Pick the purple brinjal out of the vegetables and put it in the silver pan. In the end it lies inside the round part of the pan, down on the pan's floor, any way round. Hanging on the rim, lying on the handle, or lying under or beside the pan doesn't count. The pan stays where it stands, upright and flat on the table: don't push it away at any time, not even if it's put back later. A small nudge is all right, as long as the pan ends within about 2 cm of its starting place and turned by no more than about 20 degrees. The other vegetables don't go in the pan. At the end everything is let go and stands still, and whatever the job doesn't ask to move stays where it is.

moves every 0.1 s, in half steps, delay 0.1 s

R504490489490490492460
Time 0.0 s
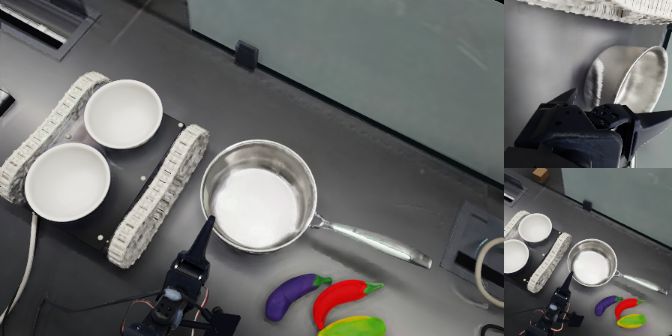C569 R488651277524579556530439573096

R511476478482478484460
R515472474479476483464
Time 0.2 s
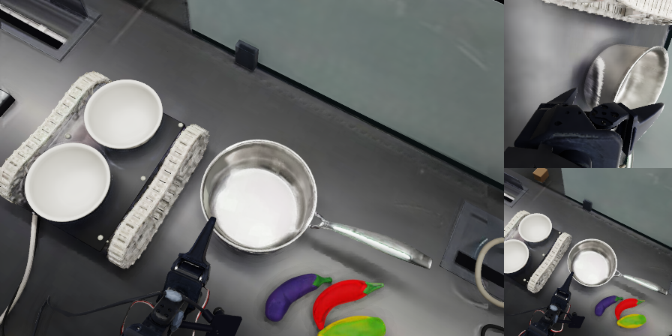C569 R489650276525580554524441577076

R515474474481478484484
R516478476479476483494
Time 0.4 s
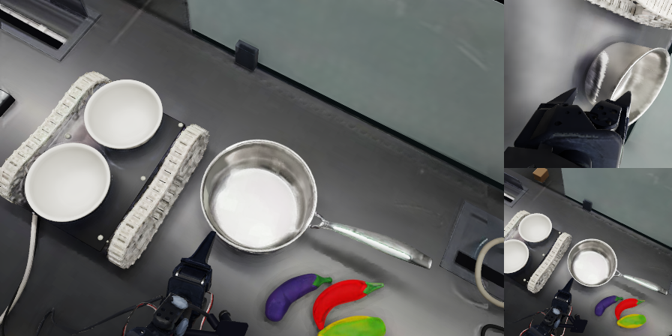C569 R490648273525583550514446583054

R518482477478476485500
R521486478477478487500
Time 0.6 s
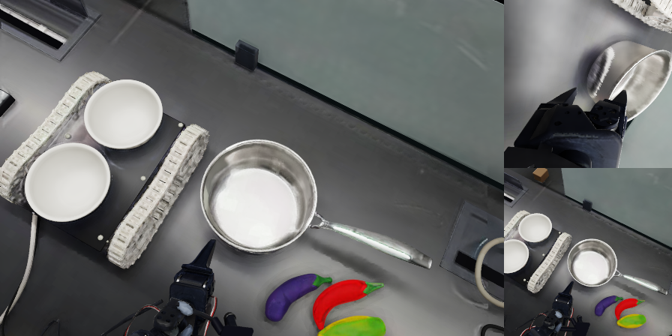C569 R492646270526585545504452588051

R525490480475478486500
R527494481475478488500
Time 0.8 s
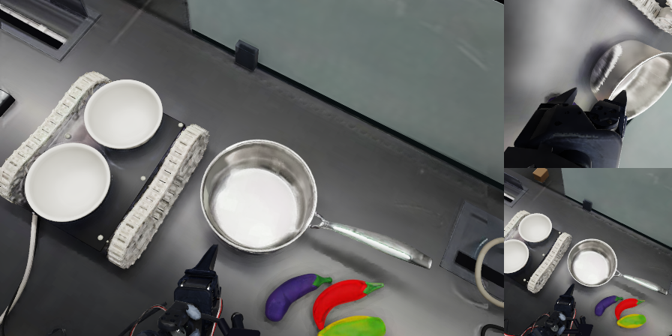C569 R494645268527588540495460591050

R528496479475476488500
R531498480475476486500
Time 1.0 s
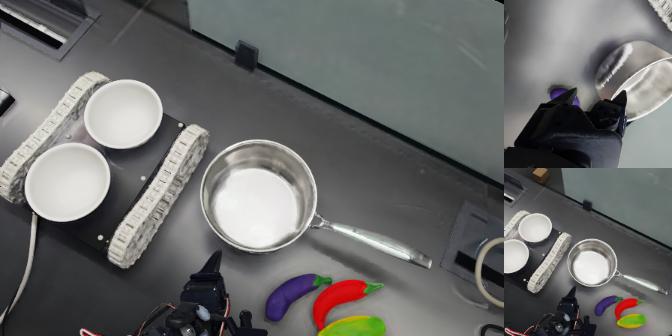C569 R497644265528590534485469594050

R534500484477476489500
R538504485477474489500
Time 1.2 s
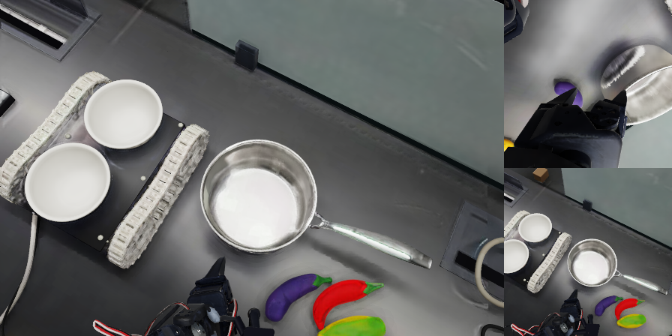C569 R499645263527592528476479595050

R546504488479474487500
R548508493480472490500
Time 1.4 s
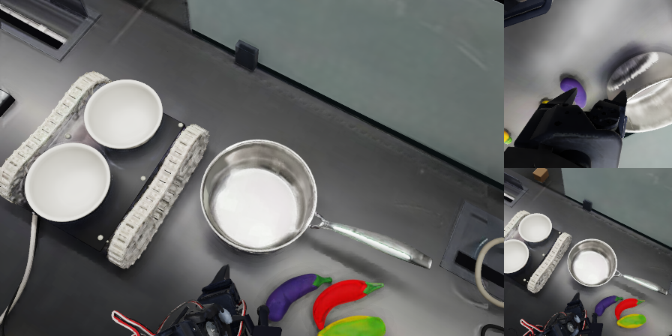C569 R502646261527594522466488593050

R550508498483470489500
R534506501492482493500
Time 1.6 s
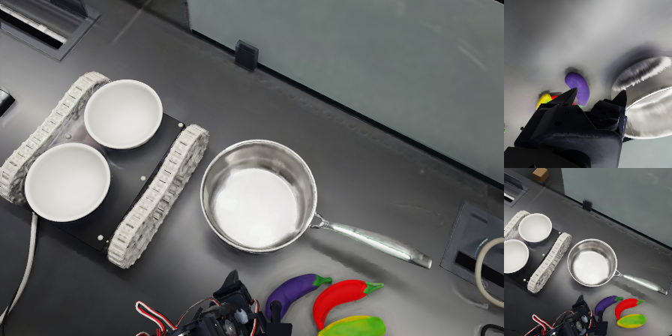C569 R505647260527595518459494591050

R531506504493486495500
R535508505491480494500
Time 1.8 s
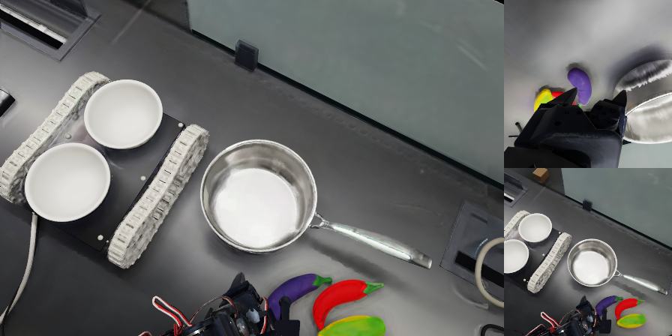C569 R508648259527595516453498588050

R533508504491480494500
R523504503493486495500
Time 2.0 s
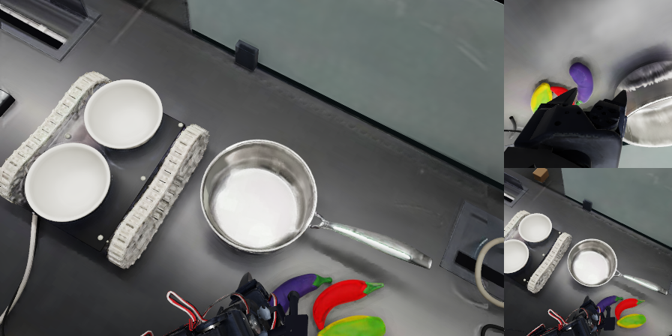C569 R511649260527595516445502584050

R518504503495488496500
R517508505493488497500
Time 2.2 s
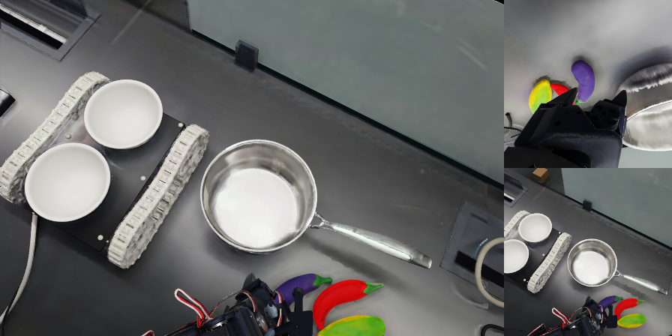C569 R512649260527595515443504582050

R519508505493488497500
R516510504493486497500
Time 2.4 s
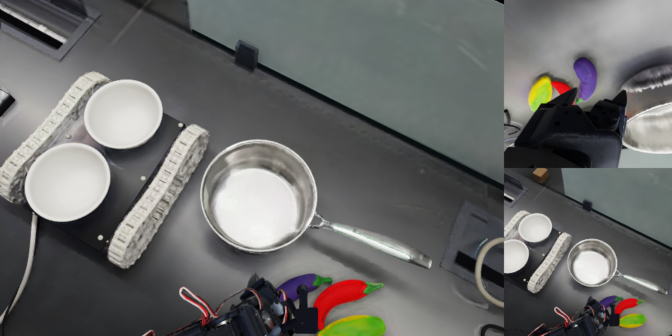C569 R514650260527595514440506580050

R514512503492486499500
R513508505494488498500
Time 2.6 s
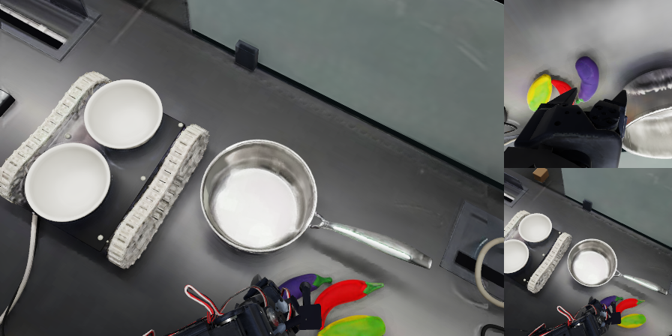C569 R515651260527595512437508578050

R507504505498492499500
R505500504
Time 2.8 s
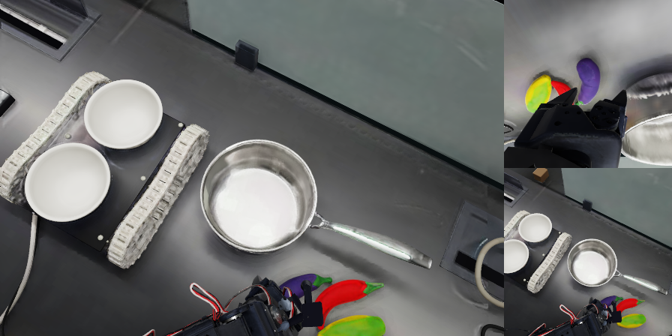C569 R516652260526596511435509575050

R507498505
R505498504
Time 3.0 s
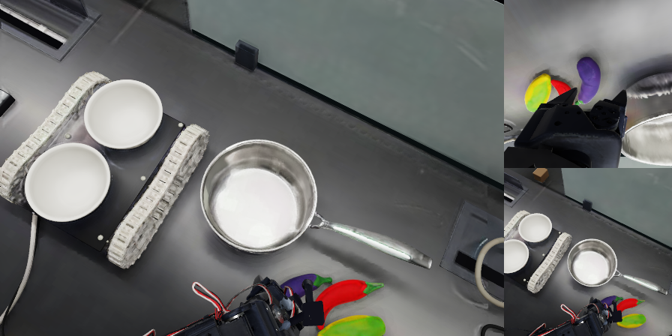C569 R516652260526596511434509575050

R505500504
R505498504
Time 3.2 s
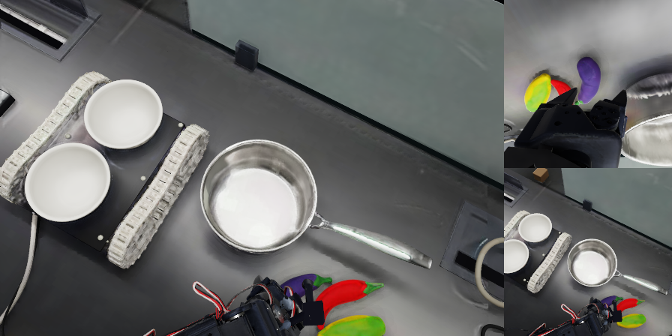C569 R516652260526596511434509574050

hold
hold
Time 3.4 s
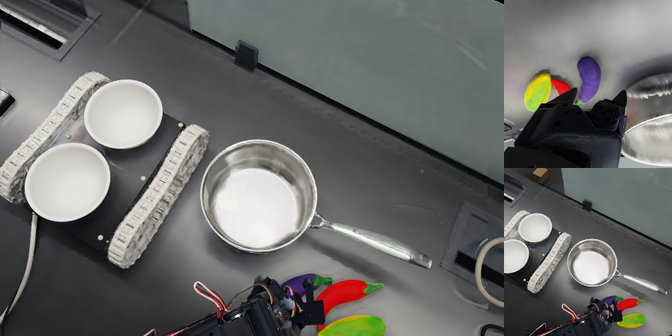C569 R516652260526596511434510574050

hold
hold
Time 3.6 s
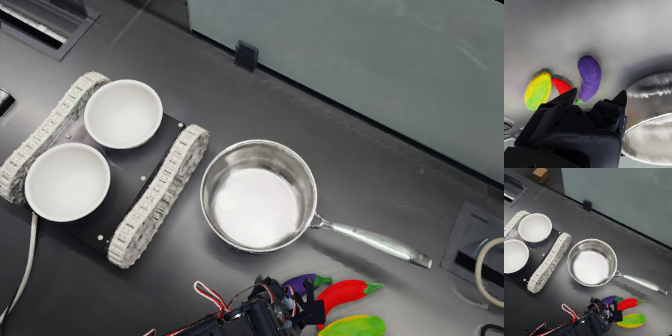C569 R517652261526596511434510574050

R507520503
R513534505
R509538504500500500500
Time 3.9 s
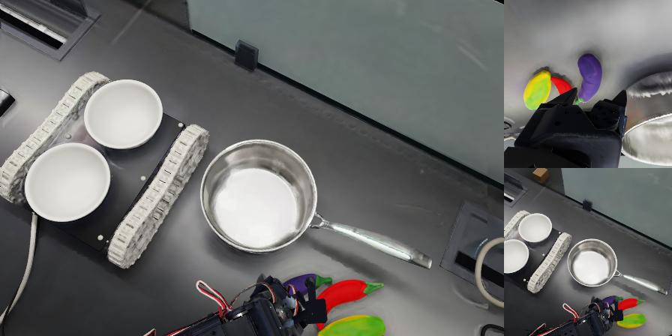C569 R518654261527596511433510574050

R504526501
R502522501
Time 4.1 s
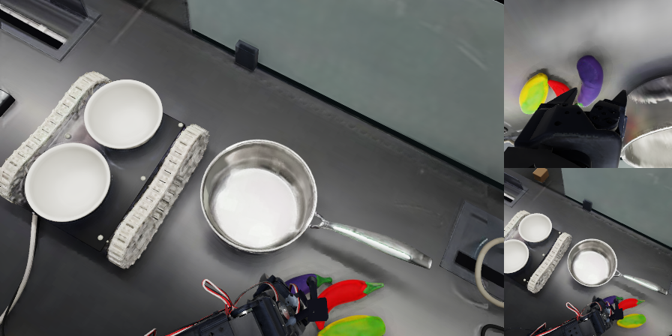C569 R519657262527596512433510574050

R504522501
R502520501
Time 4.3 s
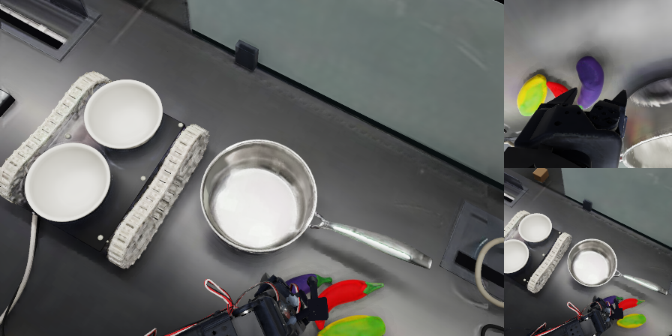C569 R519658262528595512433510574050

R502518501
R502518501
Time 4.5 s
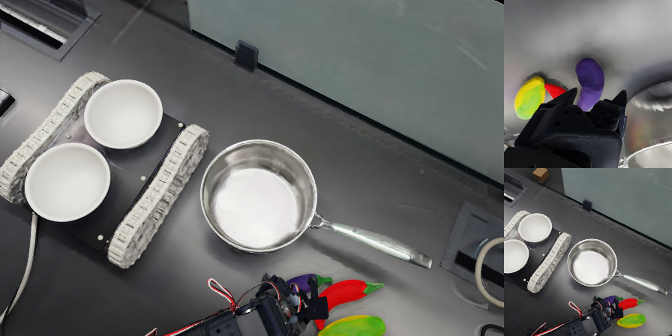C569 R520660262527595512433510574050

R500518500
R500518500
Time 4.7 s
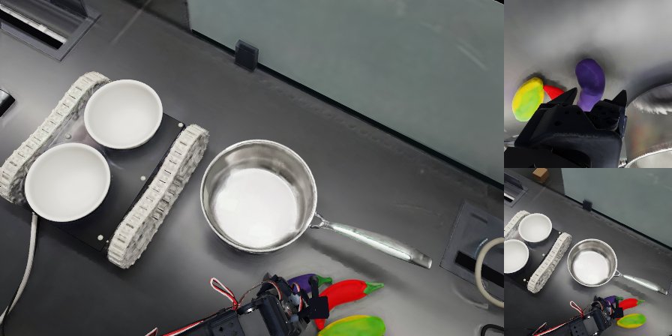C569 R520662262527595512433510574050

R500512500
R498506499
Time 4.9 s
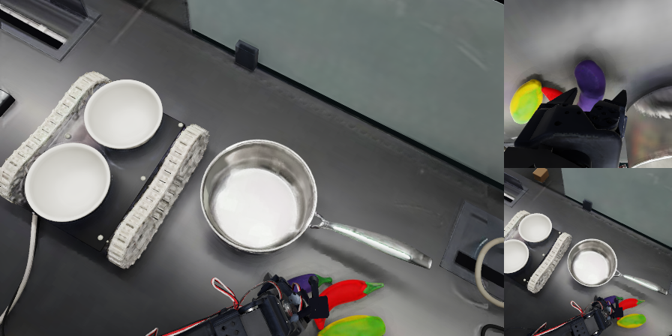C569 R521663263528595512433510574050

hold
hold
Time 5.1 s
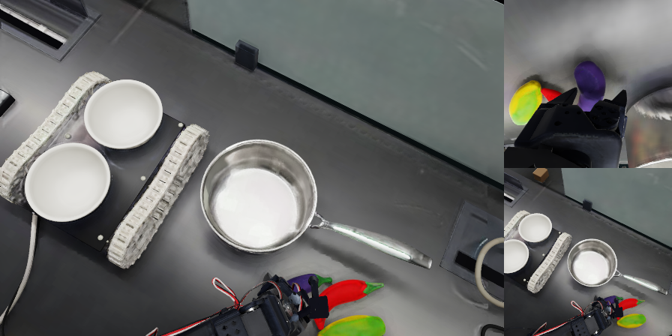C569 R521663263527596512433510574050

hold
hold
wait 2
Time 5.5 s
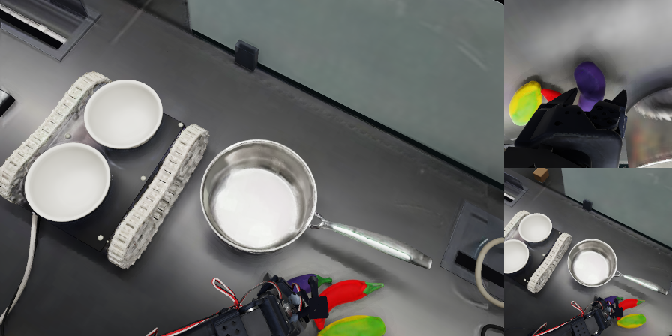C569 R521663262527596512433510574050

hold
R500500500500500500460
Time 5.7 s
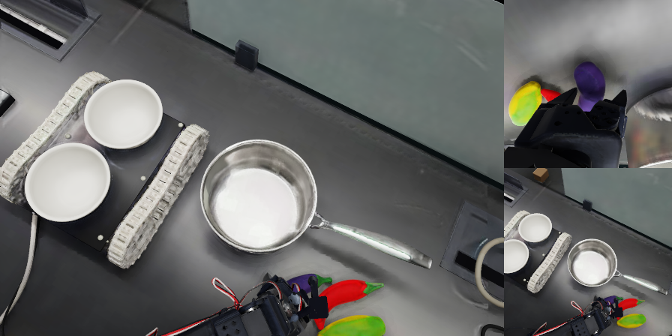C569 R521664262527596512433510574050

R500500500500500500460
R500500500500500500470
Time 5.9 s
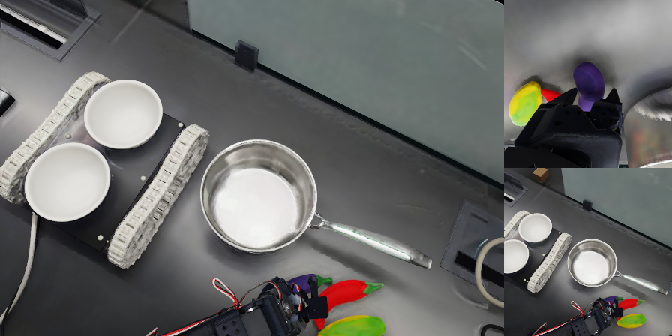C569 R520664262527596512433510574035

R500500500500500500480
R500500500500500500480
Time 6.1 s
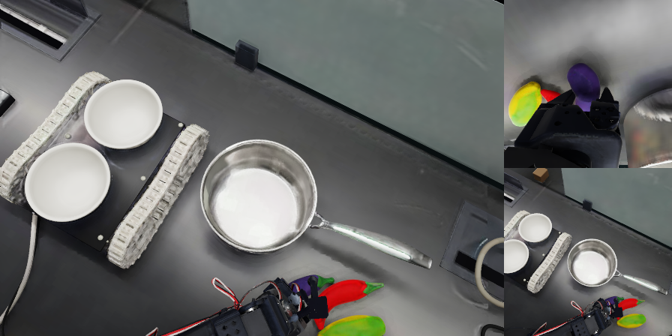C569 R520664262527596511433510574030

R500500500500500500480
R497482503501500496490
R494466509504498495490
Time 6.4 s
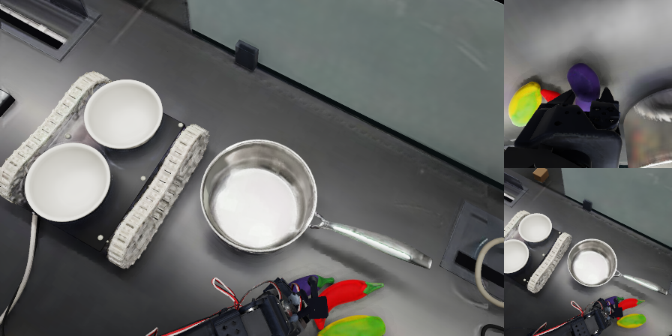C569 R520664262527596512433510574030

R491444512507500494490
R489428513510500491490
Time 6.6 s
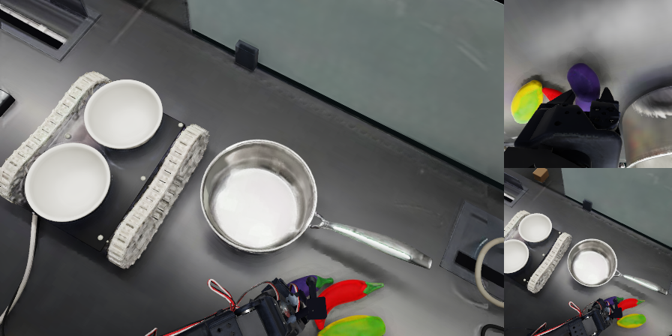C569 R520662262527596512433510574030

R490412520514500486490
R487410523515500489490
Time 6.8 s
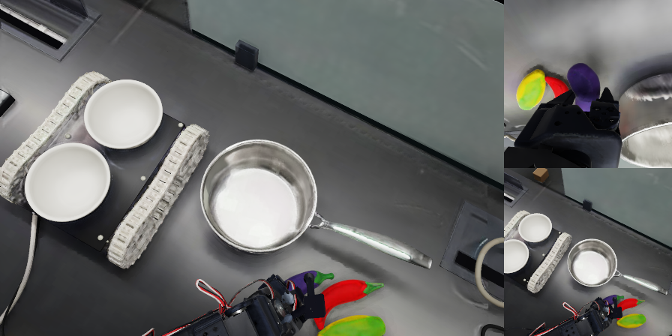C569 R518654263530594515433510573030

R484418535517500490490
R484432541518500492490
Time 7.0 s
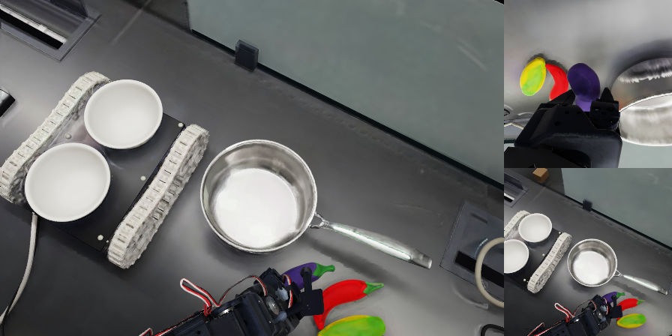C569 R517645266533592519433509574030

R488462525510498497490
R494484509
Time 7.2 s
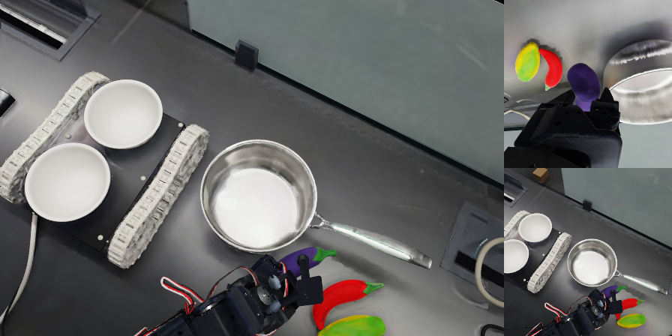C569 R516641269535590524433507574030

R496496500
R496496500
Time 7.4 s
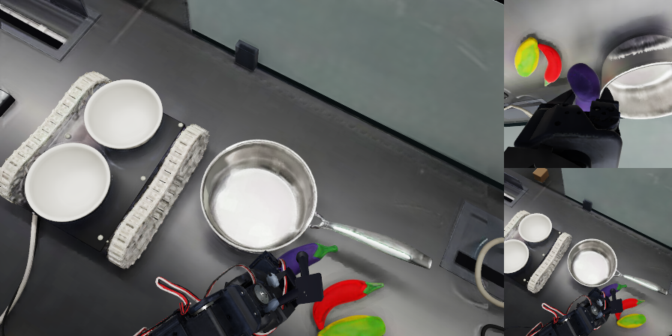C569 R516638270537589525433507574030

R496498500
R497496501
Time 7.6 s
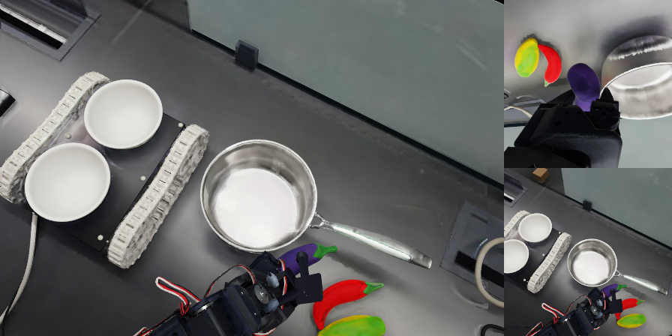C569 R516638270536590525433507574030

R499496502
hold
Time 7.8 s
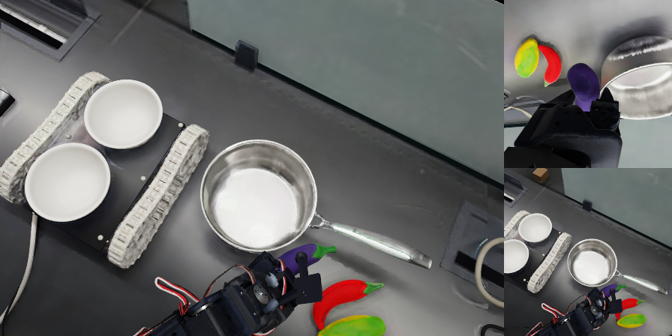C569 R515638270536590525433506574030

hold
hold
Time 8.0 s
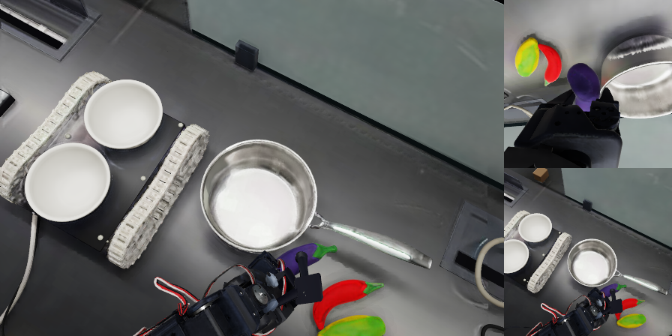C569 R515638270536590525433506574030

R490490526507498503490
R479478552513498505490
R477482568512494507490
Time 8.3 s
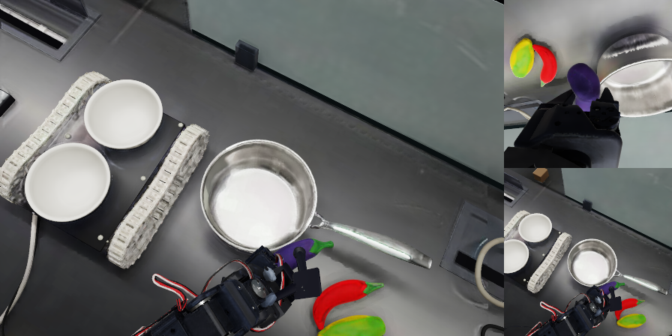C569 R514637272535590526433504574030

R477494568509494510490
R481502559507494509490
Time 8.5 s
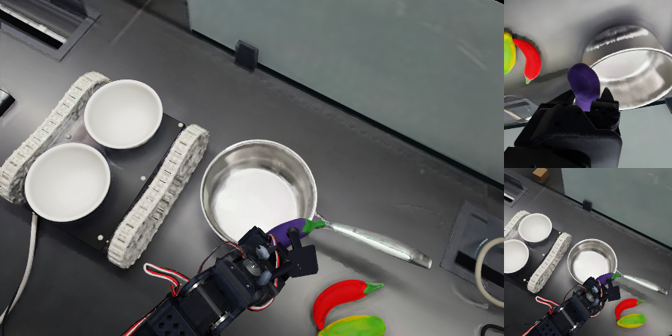C569 R511636280529590532431497572030

R481512555503496510490
R479526558499496513490
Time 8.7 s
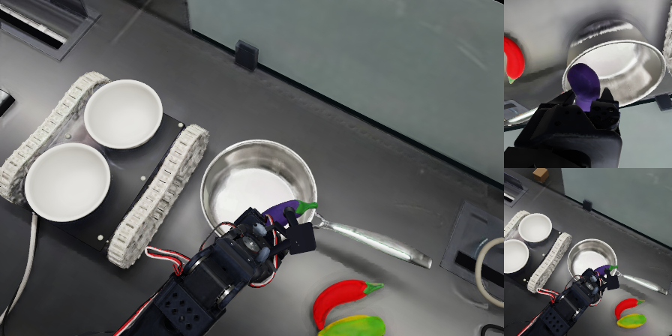C569 R509636285526590534430494571030

R483524543498496510490
R485536533494498509490
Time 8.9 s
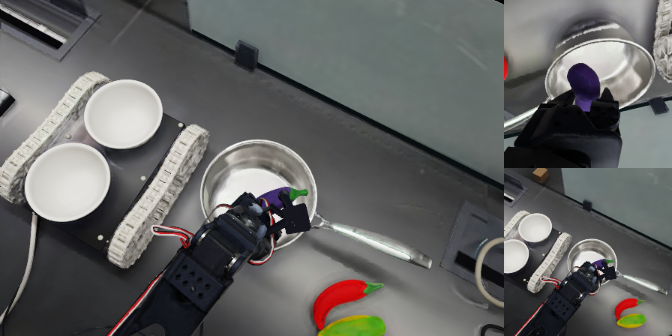C569 R506639291520592533430490570030

R488548536492500510490
R490540526493500508490
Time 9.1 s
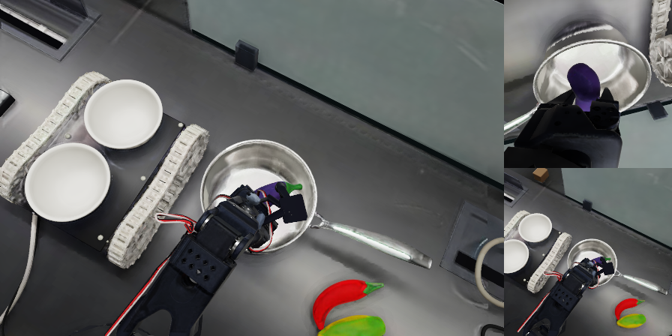C569 R505643294517594531430489570030

R495536513493500506490
R496540509493500506490
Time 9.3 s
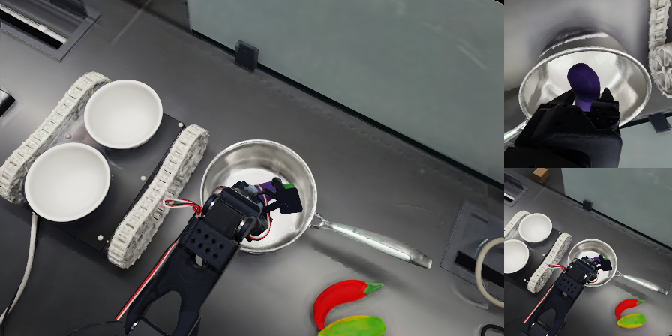C569 R503648296513595527430490571030

R495544507491502507490
R497536503491502505490
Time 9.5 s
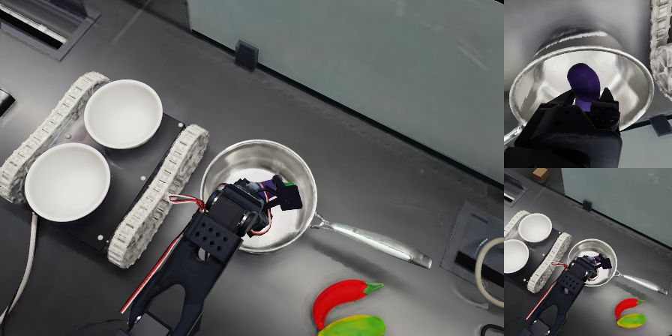C569 R503651297512596525431490571030

R499524504495500502490
R500516504497500501490
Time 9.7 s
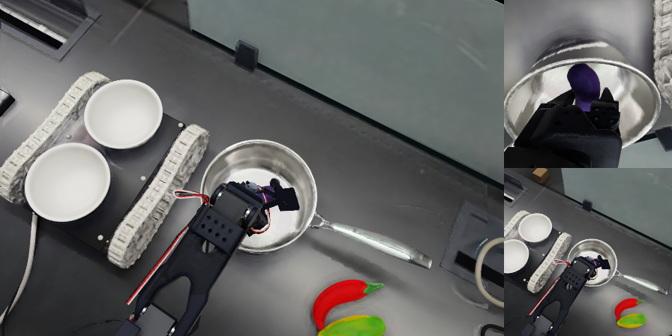C569 R502655296509597521431491572030

R500514504498500499490
R500514504498502499490
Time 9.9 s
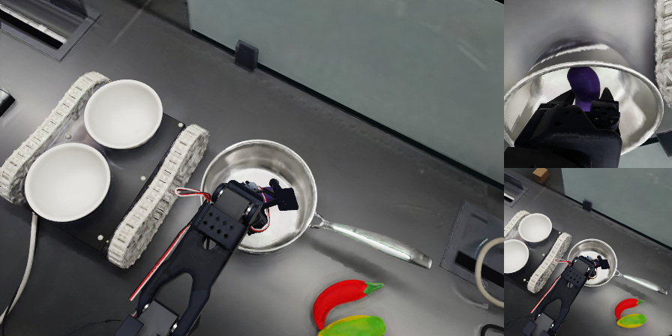C569 R502657297508598519431492572030

R501512503499502502490
R500514500497500501490
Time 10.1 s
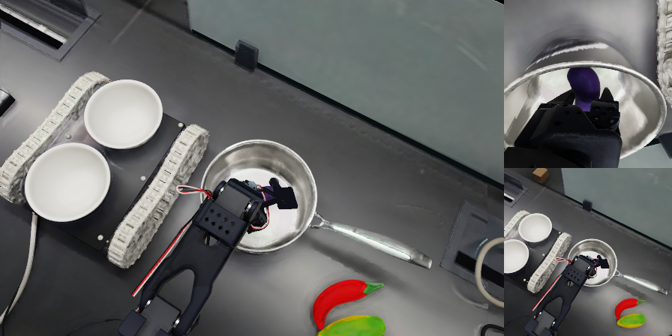C569 R502658297509598519432492572030

R500514500497500501490
R498514499
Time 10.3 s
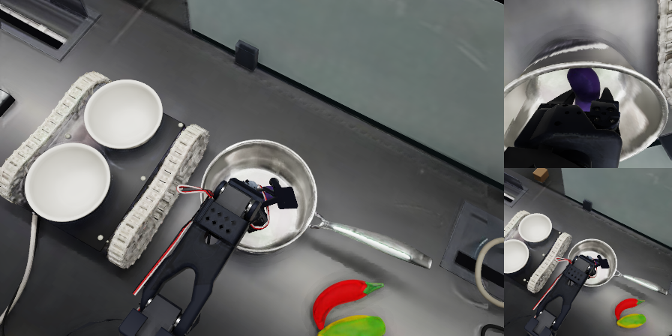C569 R502659298508598519432492573030

R499506502
hold
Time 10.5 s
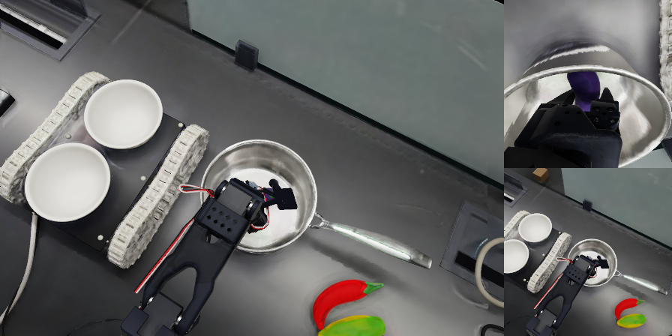C569 R502660297508598518432492573030

hold
hold
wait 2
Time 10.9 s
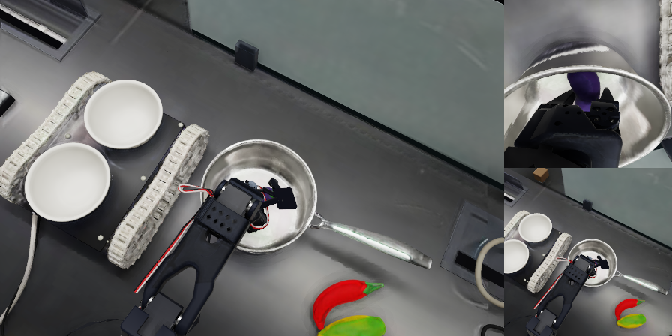C569 R502660297508598518432492573030

hold
hold
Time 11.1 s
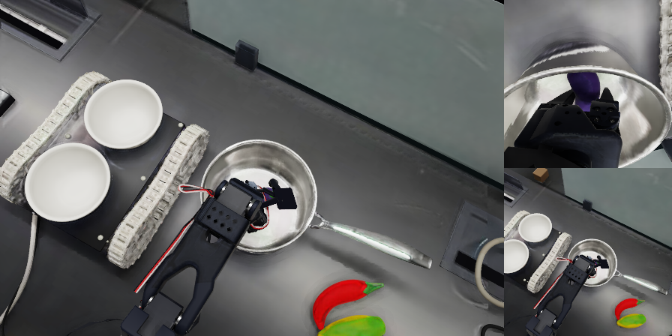C569 R502660297508598518432492573030

R501502498500500500515
R503500499500500500515
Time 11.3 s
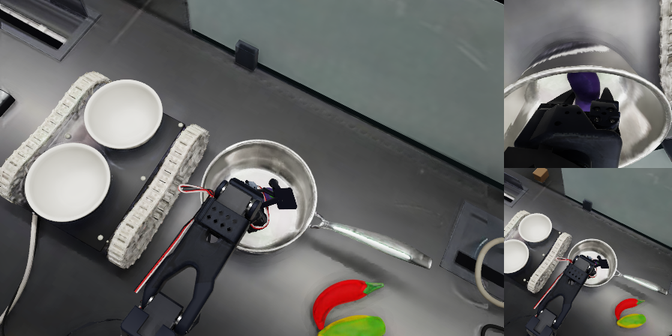C569 R502660297508598518432492573031

R500498500500500500512
hold
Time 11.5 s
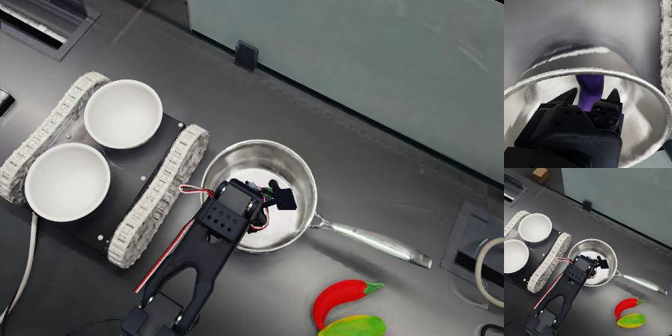C569 R502661297507598518432492573042

hold
hold
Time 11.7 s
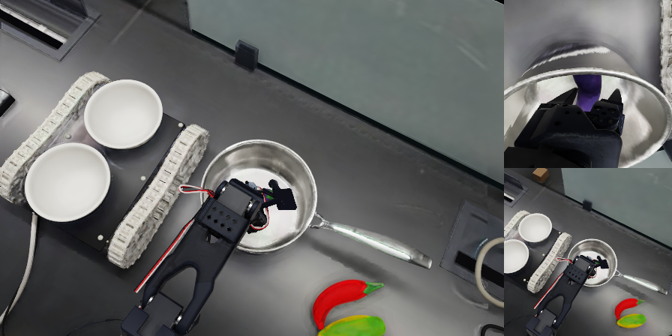C569 R502661297507598518432492573043

hold
R503478493
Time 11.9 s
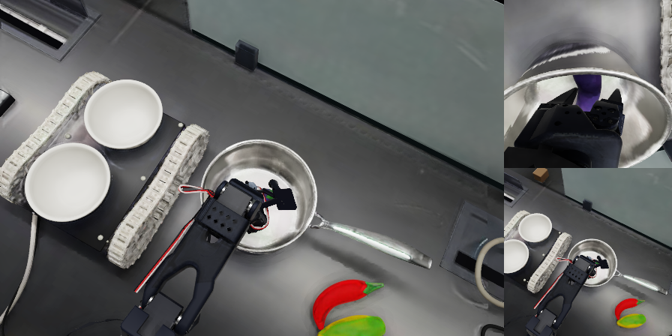C569 R502661297507598518432492573043

R501454486
R501428481509500493500
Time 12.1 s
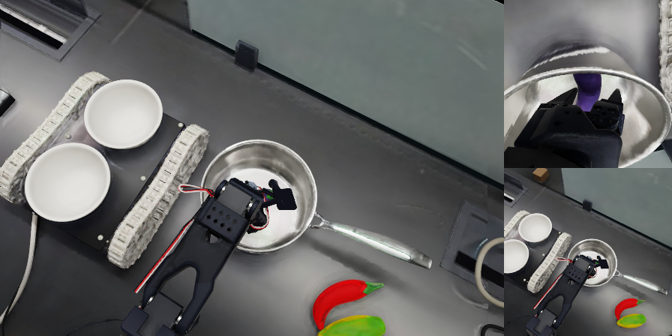C569 R502659297507598517432492573043

R501410481520502487500
R500408474526502484500
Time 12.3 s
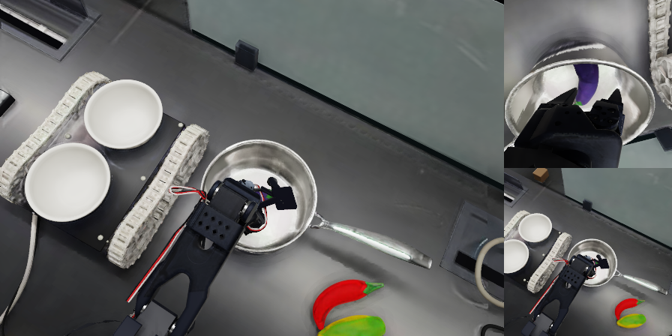C569 R501653296509598520432491573043

R495414468525500486500
R498450478514500493500
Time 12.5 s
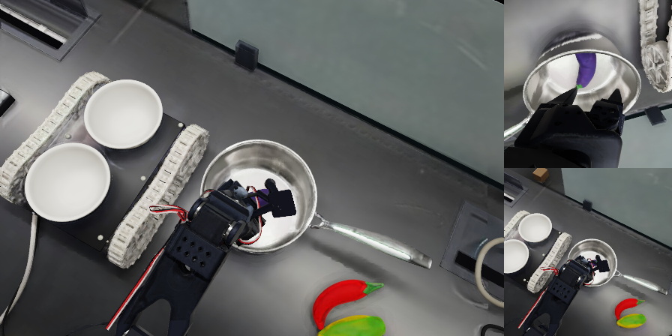C569 R501641294516594532432487572043

R502486490
R502502494
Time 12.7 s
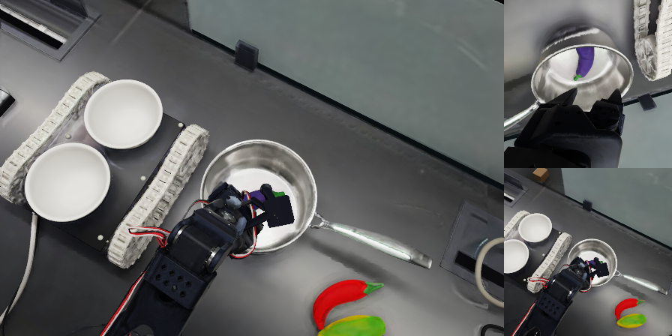C569 R500636292518591537431485571043

R502502494
R503502493
R505502493
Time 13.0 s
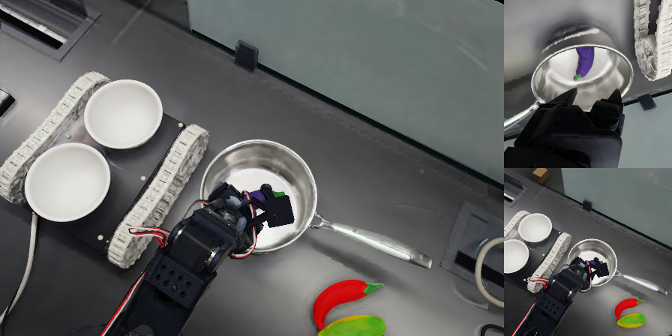C569 R500636292518591537431485571043

R502504494
hold
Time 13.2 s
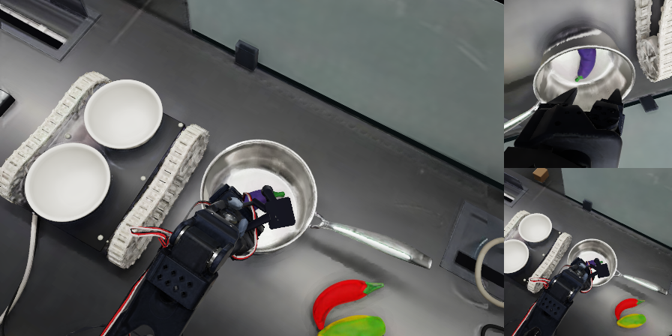C569 R501637292518592536431486571043

hold
hold
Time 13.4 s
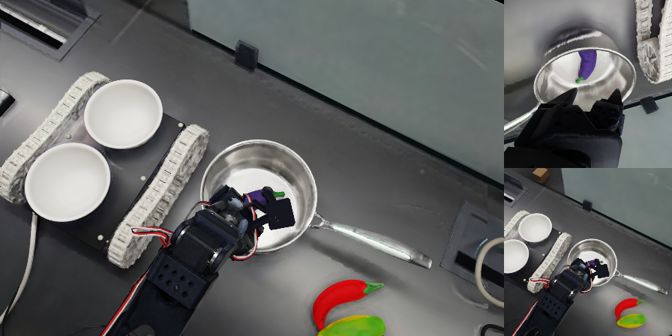C569 R501637291518592535431486571043

hold
hold
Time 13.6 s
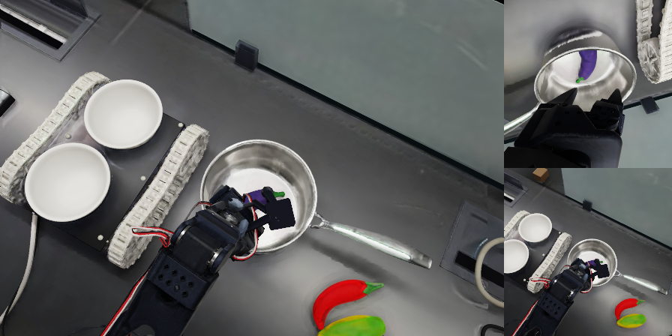C569 R501637291518592535431486571043

hold
hold
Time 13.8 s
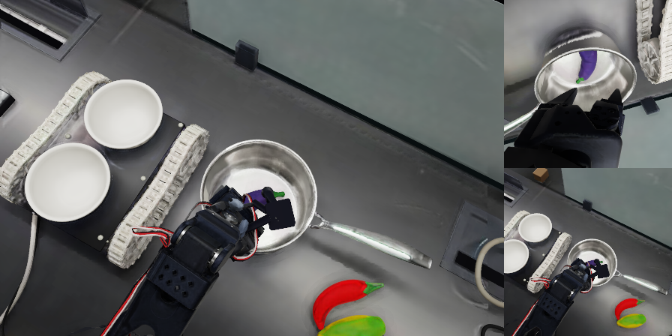C569 R501637291518592535432486572043

hold
hold
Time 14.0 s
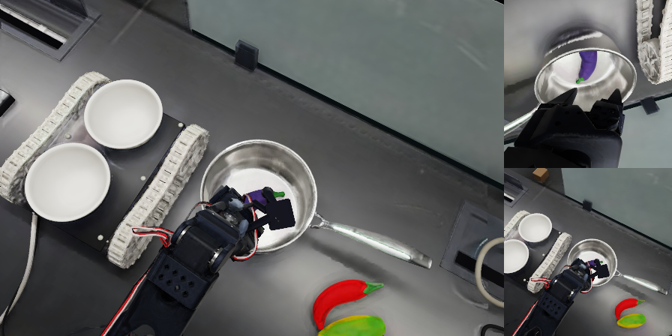C569 R501637291518592535432486572043

hold
hold
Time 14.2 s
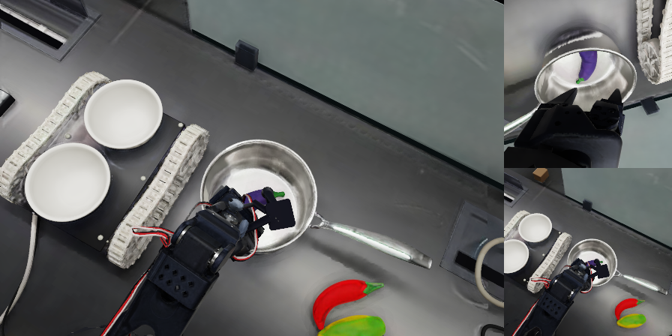C569 R501637291517592535432486572043

hold
hold
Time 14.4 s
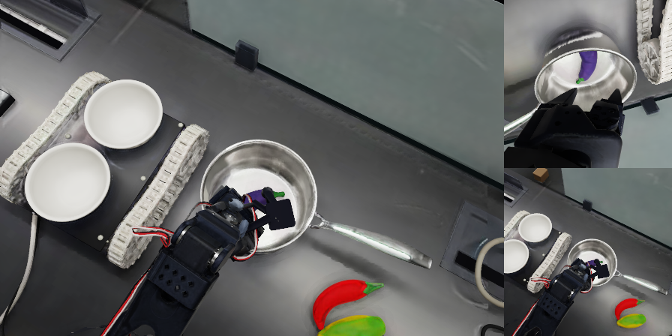C569 R501637291517592535432486572043

hold
hold
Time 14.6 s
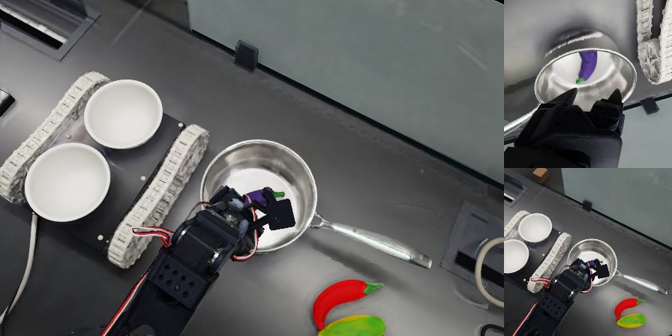C569 R501637291517592535432486572043

done
